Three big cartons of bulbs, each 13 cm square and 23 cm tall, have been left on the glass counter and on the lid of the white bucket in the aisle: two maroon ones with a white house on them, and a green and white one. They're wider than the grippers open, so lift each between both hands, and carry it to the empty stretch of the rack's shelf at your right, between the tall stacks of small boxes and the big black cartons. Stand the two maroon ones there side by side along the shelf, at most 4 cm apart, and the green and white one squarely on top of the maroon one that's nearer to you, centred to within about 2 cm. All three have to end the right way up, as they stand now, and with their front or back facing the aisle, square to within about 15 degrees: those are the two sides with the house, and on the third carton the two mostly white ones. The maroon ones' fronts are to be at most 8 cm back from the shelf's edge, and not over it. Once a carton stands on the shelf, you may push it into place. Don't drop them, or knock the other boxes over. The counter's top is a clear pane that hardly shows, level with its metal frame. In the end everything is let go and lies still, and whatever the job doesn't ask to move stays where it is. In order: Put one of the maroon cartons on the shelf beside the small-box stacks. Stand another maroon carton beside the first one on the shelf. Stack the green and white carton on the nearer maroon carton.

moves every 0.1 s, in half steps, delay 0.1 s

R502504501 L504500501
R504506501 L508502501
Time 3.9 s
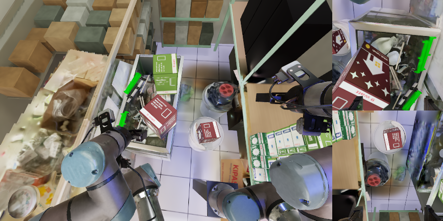C567 R584615314503588547400499507087 L456640296503587549400498509088

R510516501 L520504502
R516522503 L528506505
R524536503 L544510506
R530546505 L556512507501496498500
R538560506496500501500 L572516510501494498500
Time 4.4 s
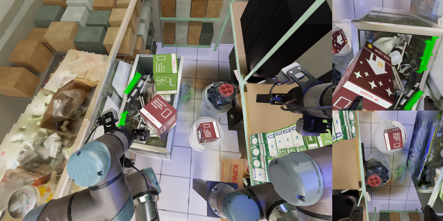C567 R586618315503588547400499507087 L460641296503587549400498509088

R544570506 L587518511499490496500
R552584508491500501500 L605524514499484496500
R558596508489498501500 L619528515500480494500
R566612510485498501500 L639536517499474491500
R572626512482498503500 L653540519500468487500
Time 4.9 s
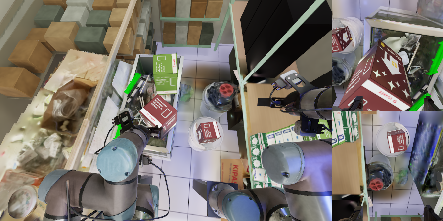C567 R593630316502590544400499507087 L474645298501588548400501501088

R577646516478498503500 L674550521501458484500
R580660519473496504500 L688560522500450479500
R576674524467496506500 L698576523500436473500
R571684527460494506500 L705588523500426468500
R555684530456494505500 L695600522499418462488
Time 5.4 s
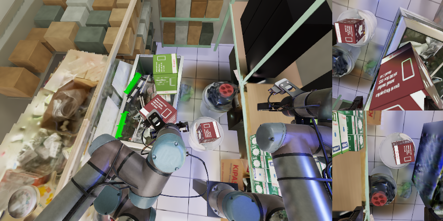C567 R604653319500595531400498505087 L501653302498588547404511476088

R544680533454492506500 L682610520501412458488
R527670534453492504493 L664616518499410456472
R516660536453492504492 L648620517498408453472
R501652536453490502488 L634624515499408451463
R492648537453490502488 L624628514497408449466
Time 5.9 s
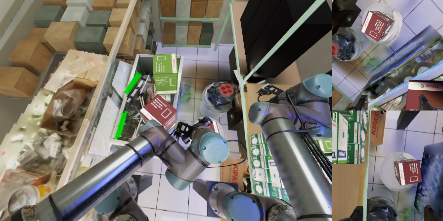C567 R609679324497600507400497502082 L526670305496589545430530436066

R482644538454490500489 L613632513497408449460
R475642540454490500491 L609636514495408448464
R466644542454488498490 L603644512494408448460
R459646544455488496491 L601652511494408448467
R449654547456488492493 L600664509491408449469
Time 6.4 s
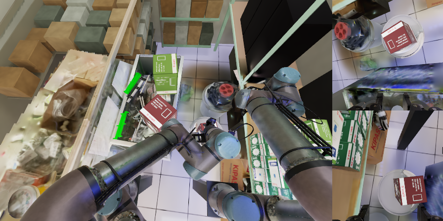C567 R606701330497598482400496497070 L543690307499591542477541412024

R441662548457488491494 L601676507491408449476
R431672552461490490500 L602690503490412453486
R422678555463490490500 L601700498491414455491
R415684557468490490500 L599708493491420462500
R410686558470492488500 L596714488491426463500
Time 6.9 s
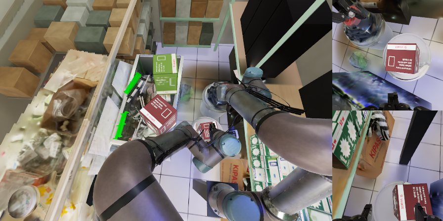C567 R596726338503593462400500492064 L558718308503592539530536412000

R409688557474492490500 L591716483493436470500
R407690555478494489500 L588720480493444475500
R410684551482494490500 L580712479494454479500
R415680549486496491500 L574706479495462484500
R426664542489496494500 L561688479495472488500
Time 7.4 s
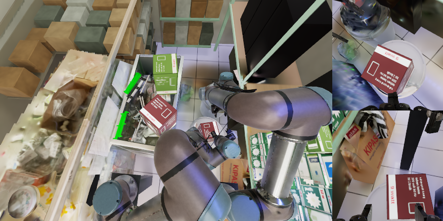C567 R583754347509587451401504488064 L572750306505593537560527424000

R437652534493498496500 L552672481497480491500
R450634526 L538648485499488496500
R462618521 L529628488499492497500
R474596515 L519602491
R482576509 L513582493
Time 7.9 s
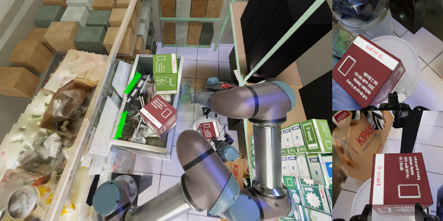C567 R575774351511585449401505487064 L578773304505593536567524429000

R490552505 L508554496
R493532502 L505534497
R496518501 L503518499
R497510501 L502510501
R497506501 L500506500
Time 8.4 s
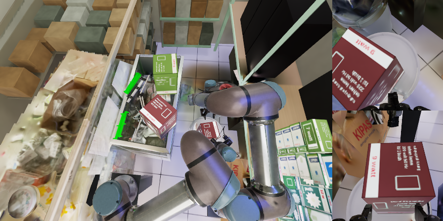C567 R573780352511585449401505487064 L579780303505593536567523430000

R497504501
hold
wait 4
R500512500 L497512501
R498526499 L497526501
R495550494496500499500 L493550508504500499500
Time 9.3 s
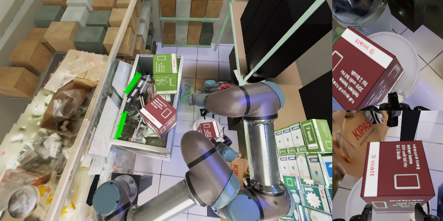C567 R573782352511585449401505487064 L579781303505593536567523430000

R493570487494500500500 L489568515506500500500
R494570479492500499500 L488570525510500501500
R496564472490500499500 L488564532512498502500
R500548468490500499500 L489548534512498502500
R501532469490500499500 L492532533510498501500
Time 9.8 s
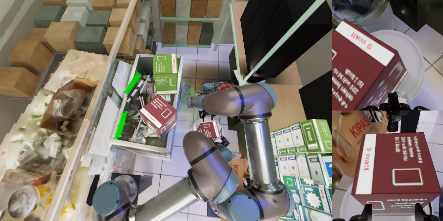C567 R572791349512583446401505487064 L578790306504592540567527431000

R503520470492500499500 L492520531510500501500
R503512471492500499500 L495512528508500501500
R502500480 L495500522
R503492484 L498492514
R502484488 L499484510
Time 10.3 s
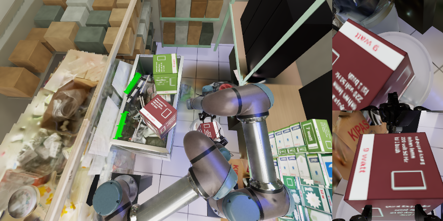C567 R572793346512581443401505487064 L577792310504590544568530433000

R502476494 L500478506
R502478494 L500478506
R502482494 L500480506
R502488494 L500486506
R502492494 L500488506
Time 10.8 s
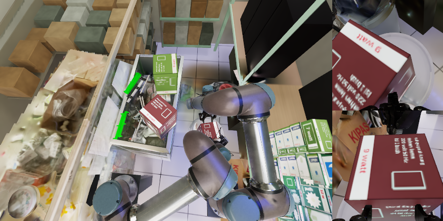C567 R572791346512581443401505487065 L577791310504590544567530432000

R502494494 L500492506
R502496494 L500492506
R502496494 L500494506
R502496494 L500494506
R502496494 L500494506
R502496494 L500494506
R502498494 L500494506
R502498494 L500494506
R502498494 L500494506
R502498494 L500494506
R503484497 L502480507
R505472497 L503468509
R508444501 L507440513
R513420504 L512418516
R520388510 L518386522
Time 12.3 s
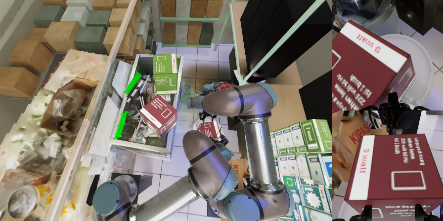C567 R573787346512581443401505486065 L577786310504590544567530432000

R526362517 L523360528
R535338522 L529336534503500497500
R542322528500502500500 L534320538504502495500
R549314530500504500500 L541310542504502493500
R554308534 L544306546505504491500
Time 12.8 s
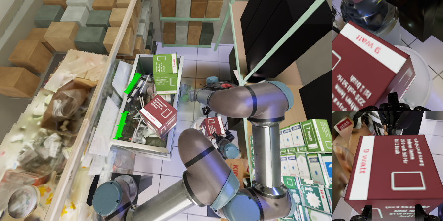C567 R577765350512581443401505487065 L581764314505589544567530432000

R560306536501506503500 L548304547506504489500
R562306536501506503500 L552304548506504487500
R570308537503508503500 L556306549507506483500
R574308538503508503500 L562306549508506482500
R585314537507510504500 L571310548509508478500
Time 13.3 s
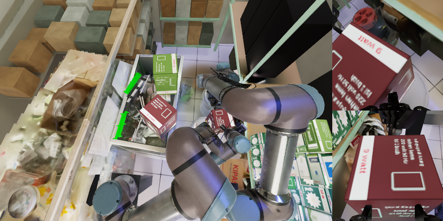C567 R586736356509582443401504490065 L589736321512588546567527431000

R593318538509510505500 L577314548510508476500
R608326536513512506500 L591324545511510472500
R621334534517512507500 L602332543510510469500
R640352530521514507500 L620350540510510468500
R653368527523514505500 L633366536508512467500
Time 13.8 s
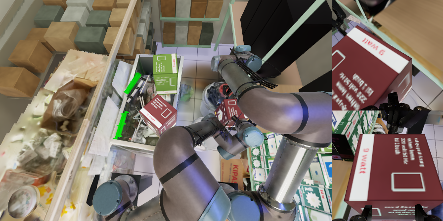C567 R601711363503586448400501496065 L603711327526583550567521429000

R666390527526514504500 L646390536506512468500
R672410527528514505500 L654408536506512468500
R672432533528514505500 L654436543505510472500
R670450539526512504500 L653452548502510473500
R663468549524510503500 L647472559503508478500
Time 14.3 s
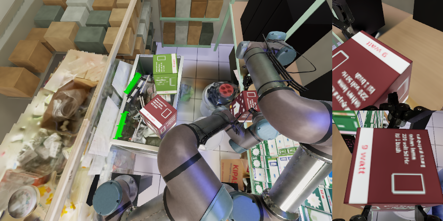C567 R625696368498592461400499503065 L625697332542576550566512426000

R654486557520508502500 L640486567502506482500
R641500564518508502500 L627498576500506485500
R631510569515506500500 L617508581500504487500
R616522570510506501500 L604518583499502491500
R604528569508504501500 L592526581500502494500
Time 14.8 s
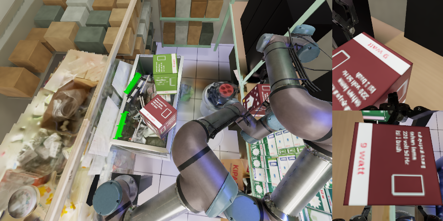C567 R646695378495596471400497507065 L646696342550572548564507423000

R588538561 L577534575
R575544555 L566540569
R559550546 L551546558
R549554537 L541550549
R536554526 L528550536
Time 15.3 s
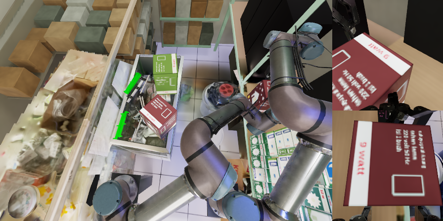C567 R658702388495596474400497508065 L657702351552571548563506423000

R528552517 L519548527
R518544510 L511542518
R513536504 L504536514
R510526501 L501524509
R506516500 L499516508
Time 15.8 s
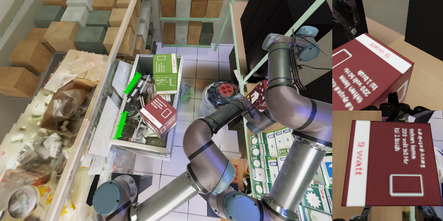C567 R661708391495596474400497508065 L660709354552571548563506423000

R505510497 L498508506
R505506497 L498504506
R503504497 L498502506
R503502497 L496502505
R503502497 L497502503
R503500497 L497500503
R503500497 L497500503
R503500497 L497500503
R503500497 L497500503
R501500496 L497500503
R501500496 L497500503
L497500503
L497500503
L497500503
R503494509504500499500 L497494491496502501500
R503488522511500499500 L496488480492506499500
R503466524513500500500 L491468474491506501500
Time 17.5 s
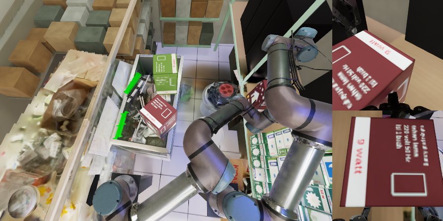C567 R661709391495596474400497508065 L659710354552572547563505423000

R499444523513500500500 L493444468492506499500
R491410503509502499500 L470430463494504500500
R485384483505502497500 L447422462
R469358452499508491500 L404422453
R456342425492512485500 L367422443498498499500
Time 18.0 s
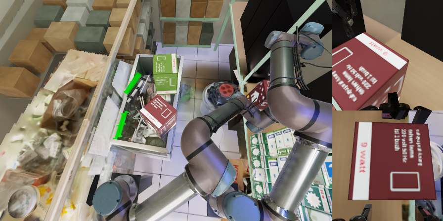C567 R661699391495598479400497509065 L655702350552573543562503421000

R439338407484520478500 L334428435
R427336393480524471500 L311432428496496499500
R413346391475530465500 L296434423496496499500
R402356391475534461500 L289434423496494499500
R390372398474538456500 L288430422494494498500
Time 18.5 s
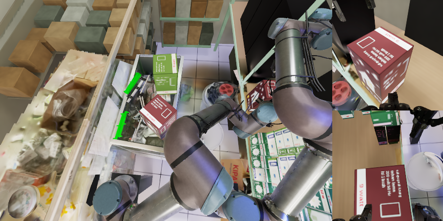C567 R651676377505595469403512520065 L628692341552574543563501422000

R379384405475540454500 L287426424494494498500
R367398416476544450487 L289420425492494499514
R357410423476544450487 L288414427490494499513
R345422432480546450473 L290410429489494501527
R337430438482546450473 L291408432487494502527
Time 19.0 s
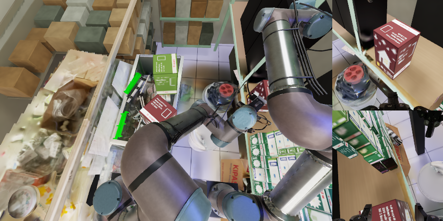C567 R632660364519586453416539537054 L596680330551575542566498425009

R326438445487546450469 L293408432485494501534
R319444449488546450472 L292406434482494503530
R310452452490544453470 L292408436482496503535
R301456454494544454473 L291410438480496504530
R292462455495542456476 L288416441480496504528
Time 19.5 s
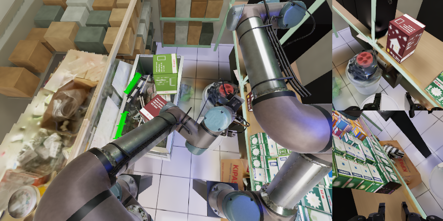C567 R605652356527577442439561551023 L565665322548579537568493427044

R285464457496540459479 L285420443480496504522
R278468459498538461487 L285426444480496504515
R274470460496536465490 L284432446480496504511
R270472463498532468500 L285440449480498502505
R268476464497530470500 L285446451480498502500
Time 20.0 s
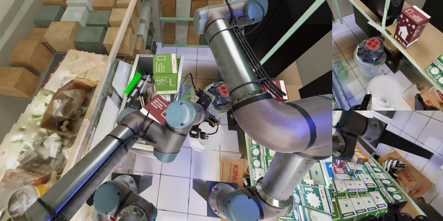C567 R573648350529569434464572560001 L532653315545584530570487430067

R265482466496526472500 L288454454483498501500
R265484466498524474500 L290462454483498501500
R265488467497520478500 L293470458485498500500
R267492468498518480500 L294478460487498500500
R279498470499516483500 L308488462489500501500
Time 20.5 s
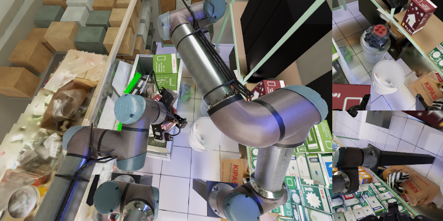C567 R538645346530564429483576562000 L499647309544587523571482432068

R291504472498514487500 L320494466492500499500
R313514474499510489500 L341504471494500500500
R331522476499508491500 L359514474
R362534479500504494500 L387528479
R386544483 L407538483
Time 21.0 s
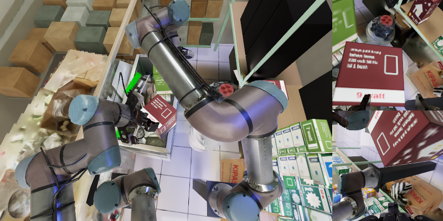C567 R509647342530562427491578562000 L473648305543588519571480433068

R418546487 L435544488
R444548493 L457548491
R466536495 L477536493
R480524496 L489526494
R489514496 L497514497
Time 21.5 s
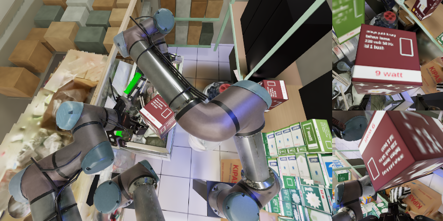C567 R500654341530561427492578562000 L465654304543588519571480433068

R492506498 L499508497
R494502498 L501504498
hold
hold
hold
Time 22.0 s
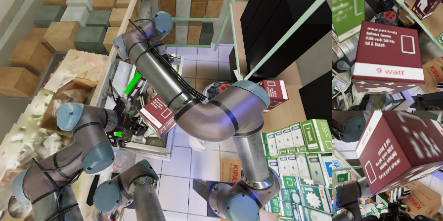C567 R498655340530561427492578562000 L464655304543588519571480433068

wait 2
R503512499 L502514501
R503528499499502502500 L501528503
R498556493497504501500 L505554506501502498500
R495576488497506501500 L507576511
R489576482497508503500 L514578517502502494500
R484570476497508503500 L521572521504500495500
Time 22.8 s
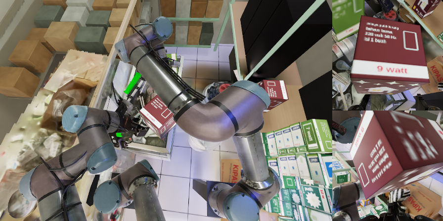C567 R498662339529561426493578562000 L465661304544588519571479432068

R481552475497508503500 L522554524504500495500
R481536475497506503500 L522538522504500495500
R500500500500500500500 L500500500500500500500
L500500500
R503494503 L497496497
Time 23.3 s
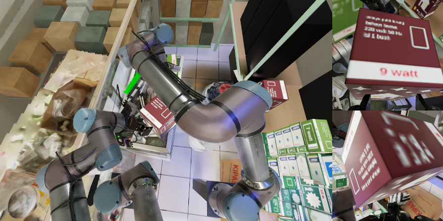C567 R497665338526561425494578562000 L468667307546587520570479432068

R503492503 L496496499
R510490509
R510492509
R508494509
R508496507
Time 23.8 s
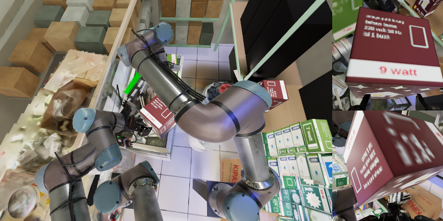C567 R497664339527561426493578562000 L467667306545587520570479432068

R505498504
R503500503
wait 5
R500500500503500503500
R500500500508500509500
R498502499515500517500
R498498499524500524500 L500502500
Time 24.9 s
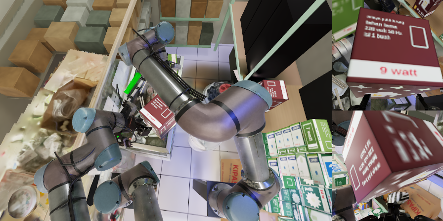C567 R498664340526563427492577563000 L467667306545587520570479432068

R498500499530500531500
R496502499535500536500 L500504500
R496504499537500537500 L500504500
R496504499538500539500 L500506500
R495512496535500534500 L502506501
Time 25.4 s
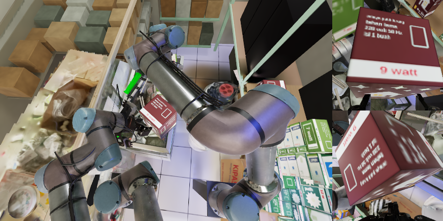C567 R498665340514578439480563575000 L467667306545587520570479432068

R492518493532500531500 L502508501
R487522488522500524500 L505510504
R485522483514500515500 L506510506
R481518479508500509500 L510508509
R479512479505500506500 L511506512
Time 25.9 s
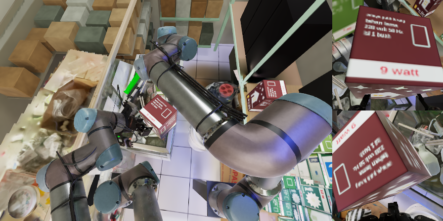C567 R496668339503586449472550582000 L468668307545587520570479432068

R481506479 L513504512
R483502482 L513502512
R488496486 L512496510
R491490489 L508490507
R496482492 L507484504
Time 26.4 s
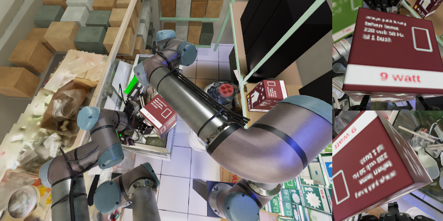C567 R494669336502587450472548583000 L469669308545587520570479432068

R499478496 L507478504
R501480496 L506482502
R501484498 L504488501
R501488498 L502492501
R499492497 L502494501
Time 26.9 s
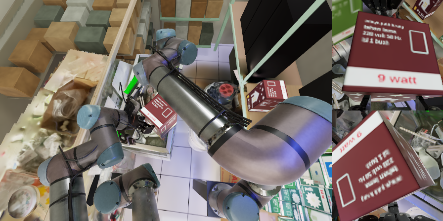C567 R494667336502587450472548583000 L470667309545587520570479432068

R498494499 L502496501
R498494499
R498496499
R498496499
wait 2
R496504499 L497504501
R494510498 L497510501
R493516496 L497516503
R491520495 L497520503
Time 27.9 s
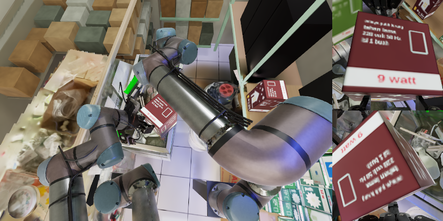C567 R494666336502587450472548583000 L470667309545587520570479432068

R494514494 L499514502
R494504494 L501504503
R495494494 L504492501
R497488495 L506486502
R497488495 L506486502
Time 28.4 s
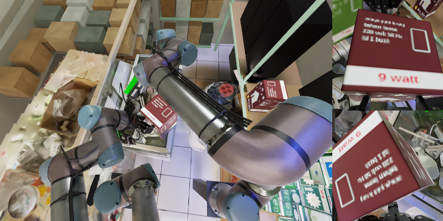C567 R494667336502587450472548583000 L470668309545587520570479432068

R497490495 L505486504
R497492495 L503490503
R495494494 L503494503
R495496496 L503496503
R495498496 L503496503
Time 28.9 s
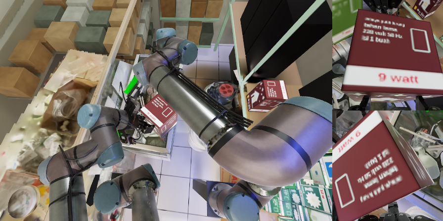C567 R494666336502587451472548583000 L470667309545587519570479432068

R495498496 L501496503
R495498496 L501496503
R495498496 L501496503
R495500496 L501498503
R495500496 L501498503
R495500496 L501498503
R495500496 L501498503
R495500496 L501498503
R503490497 L510488503
R509480497 L518478504
R534468500 L540466506
R556458503 L562456509
R591456506498502499500 L594456515501502498500
R619458508496504499500 L622456518501504498500
R650466510493508496500 L648464522501508498500
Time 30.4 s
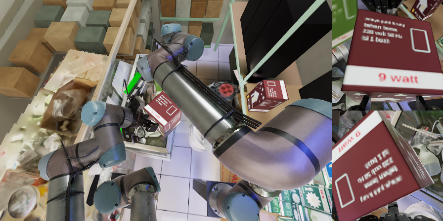C567 R503661337502587450472548583000 L479661310545587519570479432068

R671474510491512495500 L668472526503510499500
R685486510486514491500 L680484528503514499500
R694496509484518491500 L686494529503516499500
R697506506479520487500 L688504530503518499500
R697512506477522486500 L687510532504520499500
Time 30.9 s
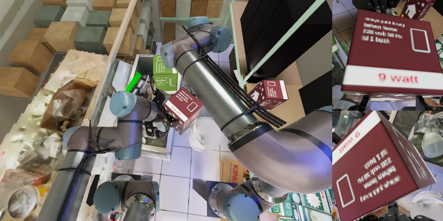C567 R530658339502584445480554582000 L504659314546587516565479427068

R698524504474524483500 L685520533504522499500
R696530503470528482500 L682526535504524499500
R694540503467530483500 L679534538504528499500
R693546500467534483500 L676542539504530499500
R691556500467538485500 L674552540504534499500
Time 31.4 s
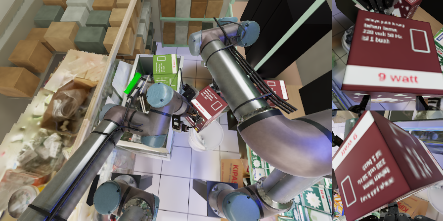C567 R560662340500575434496566575000 L531663319548587512556480419068

R690562497466540487500 L673558542505536497500
R687568494472542489500 L671566544503540497500
R683574493475544492500 L668570545503542497500
R681578490482546496500 L668576545503544497500
R679582490488546498500 L668580547503544497500
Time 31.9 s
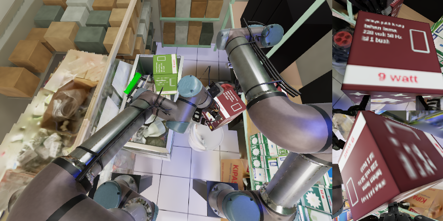C567 R589671340490565425516576564000 L556672325550587503539480410068

R676584488492546499500 L668580545503546497500
R674586488496546501500 L669582543503544497500
R670584487502544501500 L668578540503542497500
R666580487508542502500 L667576536503540497500
R662574486516538503500 L664570531503538497500
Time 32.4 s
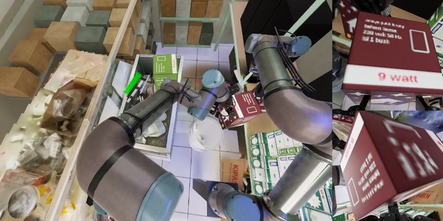C567 R616684339473564428530576557000 L581684332550586492517481403068

R657570487522534503500 L664566527501536496500
R653562486530528503500 L662560520501532496500
R649556486535526503500 L659554515501528498500
R645550487537522501500 L654546509501524498500
R640546488538518499500 L652542504501520498500
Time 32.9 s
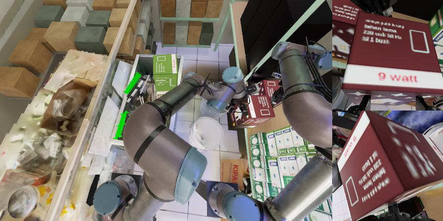C567 R641693337462573444539568562000 L604694336549586485501482402068

R634542488536516499500 L645538500501516498500
R627540490534512498500 L639536498499514497500
R616540491532510500500 L628536494499510497500
R607540492528506498500 L620536492498508499500
R594542494525504500500 L606538491
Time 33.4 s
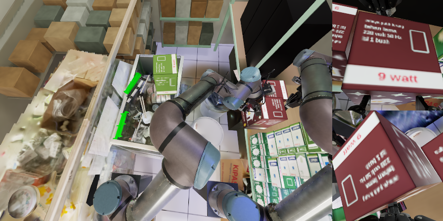C567 R661699335460583461544555571000 L625700337548586481494482402068

R585544496521502500500 L595540490
R568548496516502501500 L580544492
R558552497512502502500 L568548490
R540552498508502502500 L550548493
R530552499 L538546493
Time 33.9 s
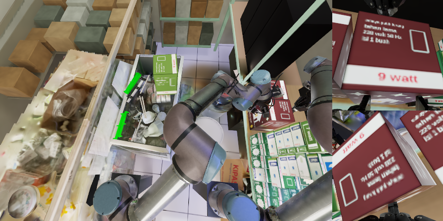C567 R673705334460586470546548575000 L637706336548586480493481402068

R517546499 L525540495
R510540501 L516534495
R504530501 L509524497
R499520502 L508516496
R497514501 L505510497
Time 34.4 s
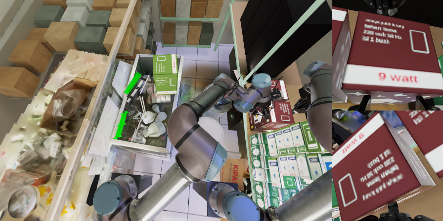C567 R676710334459587471546547576000 L640711336548586480492481402068

R496510501 L503508497
R496508499 L503506497
R496508499 L503504497
R496506499 L503504497
R496506499 L503504497
R496506499 L503504497
R496506501 L501504496
R496506501 L501504496
R496506501 L501504496
R496506501 L501504496
R496506499 L501504496
R496506499 L501502496
R509500499497498495500 L488496498501502504500
R521494498497494489500 L475490498501502511500
R523470499497494489500 L466466500501502511500
R525446502499494489500 L460442506501502511500
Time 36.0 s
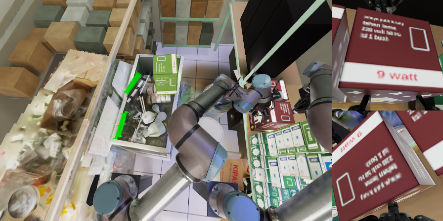C567 R677710334461587470546547576000 L638711335546587480492481402068

R517420512501496492500 L438418516502500507500
R510402520 L418400527
R500394534501496498500 L383390538
R490390545500496500500 L354384550
R477394553499492502500 L329386557502500501500
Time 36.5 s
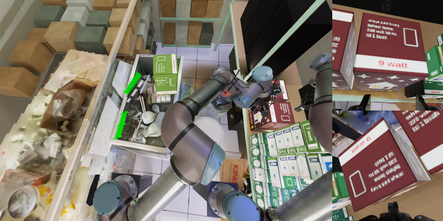C567 R679697337465588469546545577000 L627698339543588480493482402068

R466400561501490504500 L312388562504498499500
R450410566500488506500 L303394566
R437420568499486508500 L299398566506498500500
R413428569499484510500 L294402567506498500500
R394432571501482511500 L292404568508496501500
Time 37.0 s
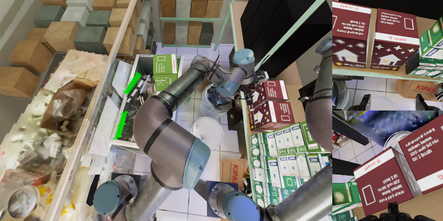C567 R673682346464588467540546579000 L599681349544588483493484402068

R368440573500480513500 L290406568509496499500
R346444575500480513500 L289408570511496499500
R321444575501478515500 L292414568511496499500
R304446576501476515500 L292418568511494499500
R290450572503476516500 L299424564511494499500
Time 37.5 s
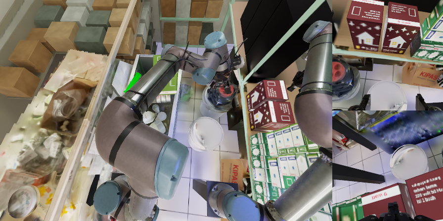C567 R651674358462585464528548583000 L568667359545589488495489401068

R281454569503478516500 L304430564511494499500
R278454566505478516500 L311436560511494499500
R275454563506480514500 L316442559509496499500
R273454560506482514500 L321448556509496499500
R273454560507484513500 L326452554506496500500
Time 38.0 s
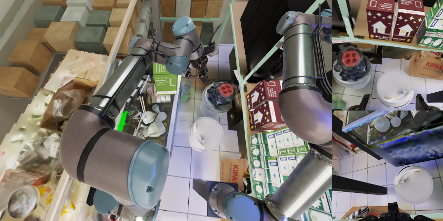C567 R618666368459583462514547587000 L539657369545589494498494400068

R272454558507484511500 L330456553506496500500
R273454556507486511500 L333460552504496499500
R273452556506488508500 L335464551
R271450553506490508500 L335468551504496499500
R271448553506490508500 L337468551
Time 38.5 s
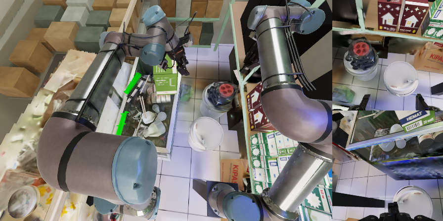C567 R584659377458582461505545589000 L514651377546589497500497400068

R271446553506492506500 L338472549
R272446552506492506500 L338476549
R272448552507494504500 L339480550
R281456550505494504500 L344488547503498499500
R288466548505496504500 L351498545
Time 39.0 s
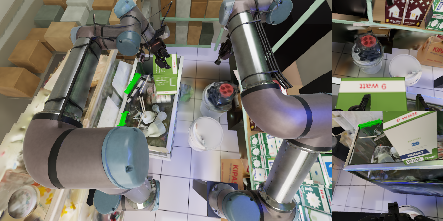C567 R550651385457582463501542591000 L490647385546589499501498400068

R308480544503496503500 L363510541
R324490541 L375518538
R351508533 L395530532
R376522528 L412542527
R410534520 L437546520
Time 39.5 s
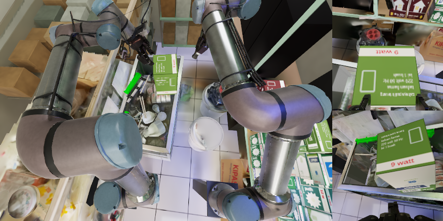C567 R524649391456582463499540592000 L471649391547589500502499400068

R439540514 L456550513
R462534507 L473540506
R478526503 L484528503
R489520501 L491518501
R494514500 L494512500
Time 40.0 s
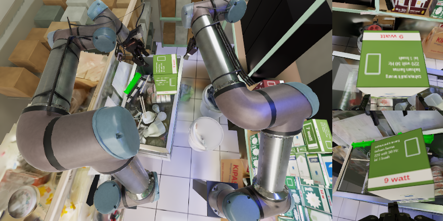C567 R516652393456582463498540592000 L466654392547589500502499400068

R496510501 L496508501
R496508501 L496506499
R498508499 L498504499
R498506499
hold
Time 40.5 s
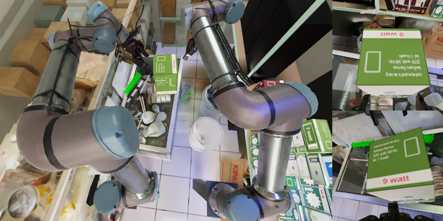C567 R516653393456582463498540591000 L466655392546589500502499400068

hold
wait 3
R500510500 L500512500
R500522500 L500524500
R500550500 L501552498
R500572500 L501576498
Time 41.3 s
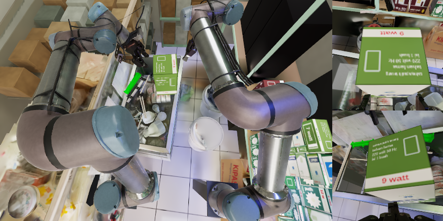C567 R516656393456582463498541591000 L466657392546589500502499400068

R498602499 L503606497
R496624499502498501500 L503630497501498498500
R492634498 L508640496
R489638496501498503500 L510642495
R485628495501500504500 L514630496499498496500
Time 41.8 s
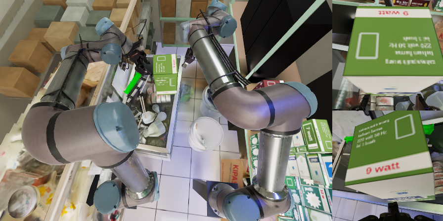C567 R515673393456582463498540592000 L466674392547588500502499400068

R482616496 L518616495
R478592497 L524592497500498494500
R476572497501502504500 L526572498
R475550498 L526550498
R475534498501502504500 L525534500499500496500
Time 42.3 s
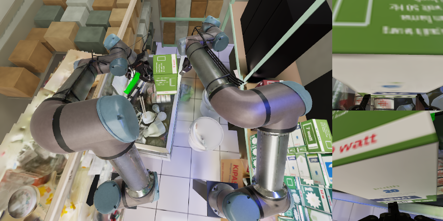C567 R512688392454581463497540592000 L469689391549587501503499400068

R477522499 L525520500
R477514499499502504500 L525512500
R484502499 L519502500
R490494499 L515494500
R496486499 L511486499
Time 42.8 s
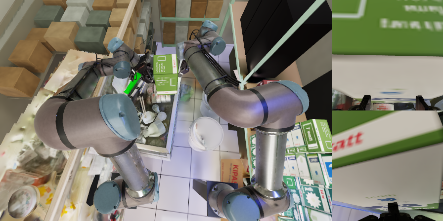C567 R509690392453580464498540592000 L472691391550587501503499400068

R500480500 L511480499
R500480500 L511480499
R497482501 L510482501
R497484501 L508486501
R497486501 L508490501
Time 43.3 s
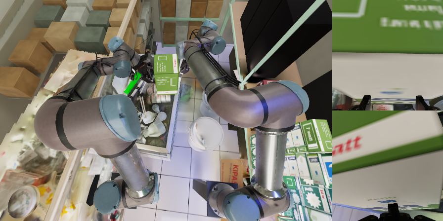C567 R510689392453580463498541591000 L472690391550587500503498400068

R496488501 L508492501
R496488501 L508492501
R496490501 L506492502
R496490501 L506492502
R496490501 L506492500
R496490501 L506494500
R496490501 L506494500
R496492501 L506494500
R496492501 L506494500
R496492501 L506494500
R496492501 L506494500
R496492501 L506494500
R504480501 L515484500
R511470499 L521472500
R535454496 L544456495
R554440494 L565442493
R592434489 L602436488
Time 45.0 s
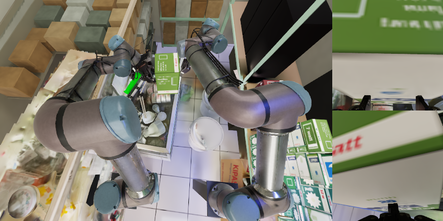C567 R512686392453580463498541591000 L475687391550587500503498400068

R622430484 L633434485
R651436479 L662438480501502496500
R674440475 L683444478
R687448473501502503500 L696450476
R694454469 L703456474503504499500
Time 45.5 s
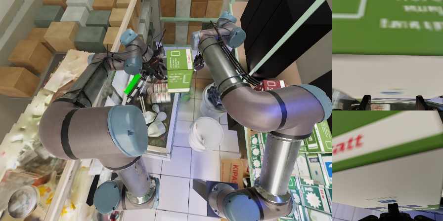C567 R534678389453580463498541591000 L496679388550587500503498400068

R699458469502504501500 L708460473
R699462467 L710464472503506499500
R700464465502506501500 L710468472503506499500
R700466465502506501500 L711470470503506499500
R701468463500506500500 L711472468503506499500
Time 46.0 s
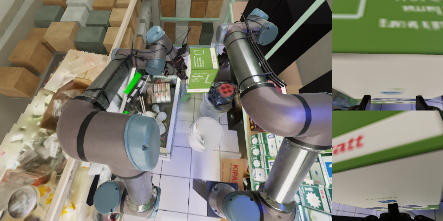C567 R564673384452580464500541591000 L527674385550587499500499400068

R699468460500508500500 L710472468503508499500
R700470456500508500500 L711474464503508499500
R699474454500508500500 L709474461503508499500
R697478447499508502500 L707476454503508499500
R696478443499508502500 L707476450503508499500
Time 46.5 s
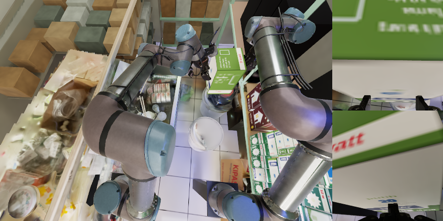C567 R595669378451580466504540591000 L557670380550587499497500400068

R690480436499508502500 L702478444503508499500
R685482433500506500500 L696480438503508499500
R676484428 L687482433503508499500
R669484423500506500500 L680484429503506499500
R660486419 L672486422501506498500
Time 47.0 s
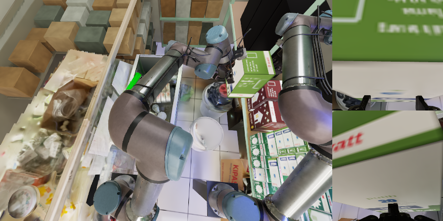C567 R623666368449580468507541591000 L586668372550587497493501400068

R652488416 L664486420
R645490414 L655488415
R637492411499504502500 L647490412501504498500
R629494411 L639492412
R623496411 L633494410
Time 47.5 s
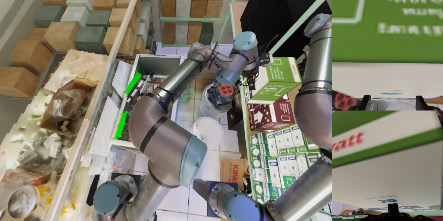C567 R646665356449580469509541591000 L609667360550587496491501400068

R614500412 L624496413
R606502416 L617500415
R599506420 L608504419
R591510424 L600508423
R581516431 L592514428
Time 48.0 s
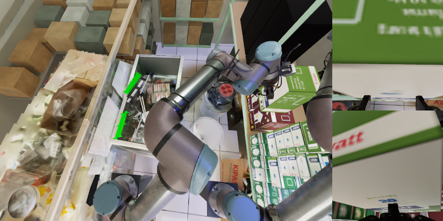C567 R663666343448580470509541591000 L626668347550587496490501400068

R575522436 L584518434
R562528444 L573526443
R553534452 L564532449
R541538463 L548534461
R530542472 L537536470
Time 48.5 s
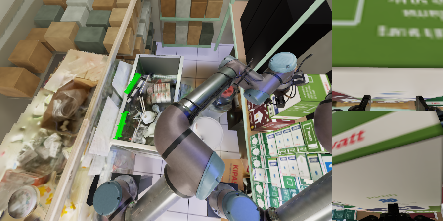C567 R673670334448580470509540591000 L636672339550587496491501400068

R519538481 L526532479
R512534487 L517528485
R507524492 L512520489
R504516495 L507514492
R501510498 L504510493
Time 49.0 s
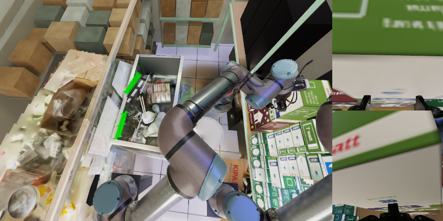C567 R676675332448580470509540591000 L639676337550586497491502400068

R499506497 L504506495
L504504495
L504502495
L504502495
L504502495
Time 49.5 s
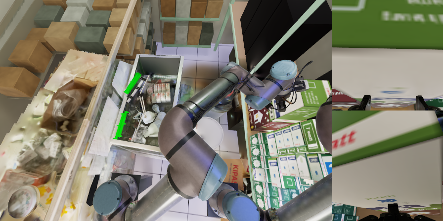C567 R676676332448580470509541591000 L639677337550586497490502400068

L504502495
L504502495
L504502495
L504502495
L504502495
L504502495
R511492497500498494500 L490494497501502504500
R524486497499496489500 L478488497501502511500
R535464496499496489500 L464464501501502511500
R540442498499496489500 L453436508503500511500
R541442503505496491500 L435422519502500507500
R542452507509496492500 L418420528
R543478524523494488500 L389434545
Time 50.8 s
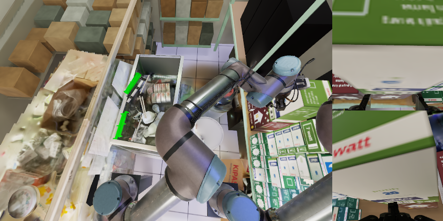C567 R681670332453583469509540591000 L632670338546589497490502401068

R541502542536490484500 L365450556
R537520575546488479500 L352466564499498497500
R529526599553488477500 L346478569
R517522638553490477514 L344486570499496496500
R503516671553490479509 L345490571499496496500
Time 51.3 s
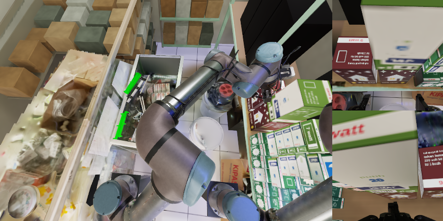C567 R686672342462591485507519598000 L612665347546589497490501400068

R477504684541494484530 L352492569499494496507
R457496688531498489530 L360494565499494496507
R427492664516502495540 L372494560499494496512
R405488642504504499540 L380496554499496496512
R368484607492506506540 L385496552499496496512
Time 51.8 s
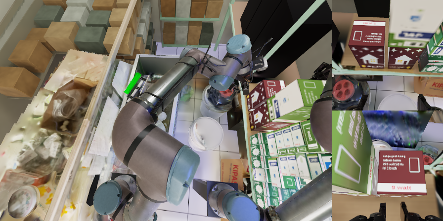C567 R681672368468595500506502600030 L590665357548588498493501400075

R339482579482506509540 L388496550499496496509
R308480548474506515540 L389496551499496497509
R288480525470506516535 L389496551499496497507
R274474506467504517527 L389496551499496497505
R267474495465502518519 L389496551
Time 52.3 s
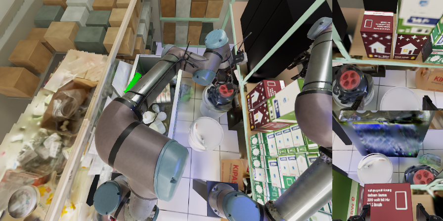C567 R654671378462592491509514599081 L574665365549587498495500400086

R263474492465500518506 L387496552501496498500
R263472492465498518500 L384496554
R272472499470496516500 L384496554501496498500
R282472505472494514500 L384496554
R304474509477494512500 L390496549
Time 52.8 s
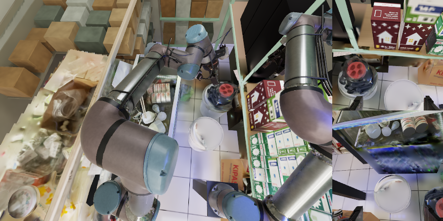C567 R619667378454585475506532595087 L556665373550587499497500400087

R322474513482494511500 L398498545
R348476515487496508500 L410498541
R369478515490496505500 L421498536
R396482515494498505500 L437496528
R420486513 L449496522
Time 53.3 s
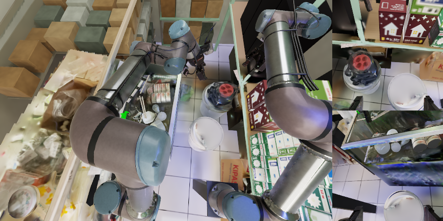C567 R595665380451580466502540592087 L542665380550587499498500400087

R447488508 L466496514
R467490504 L479496508
R482492503 L489496503
R491494501 L496496501
R496494501 L498496499
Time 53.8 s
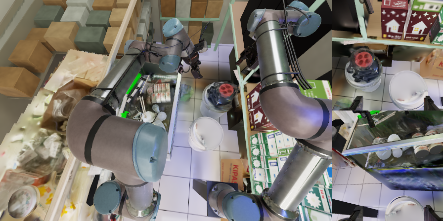C567 R588664381450580466501540591087 L538665382550587499498500400087

R497494501
R500496500
hold
hold
hold
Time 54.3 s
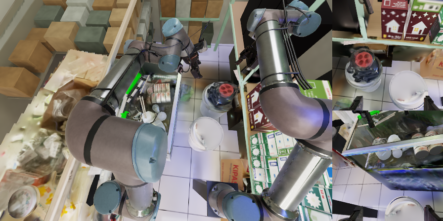C567 R588663381450580466501540592087 L538664382550586499498500400087

hold
hold
hold
hold
hold
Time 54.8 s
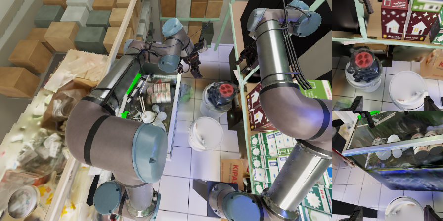C567 R588663381450580466501540592087 L538664382550586499498500400087

hold
hold
hold
hold
hold
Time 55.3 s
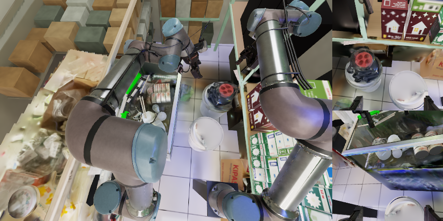C567 R588663381450580466501540592087 L538664382550586499498500400087

hold
hold
hold
hold
hold
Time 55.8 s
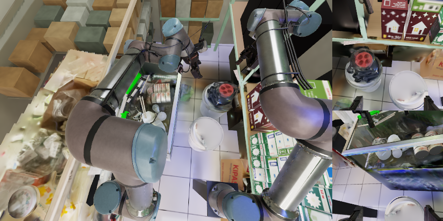C567 R588663381450580466501540592087 L538664382550586499498500400087

done
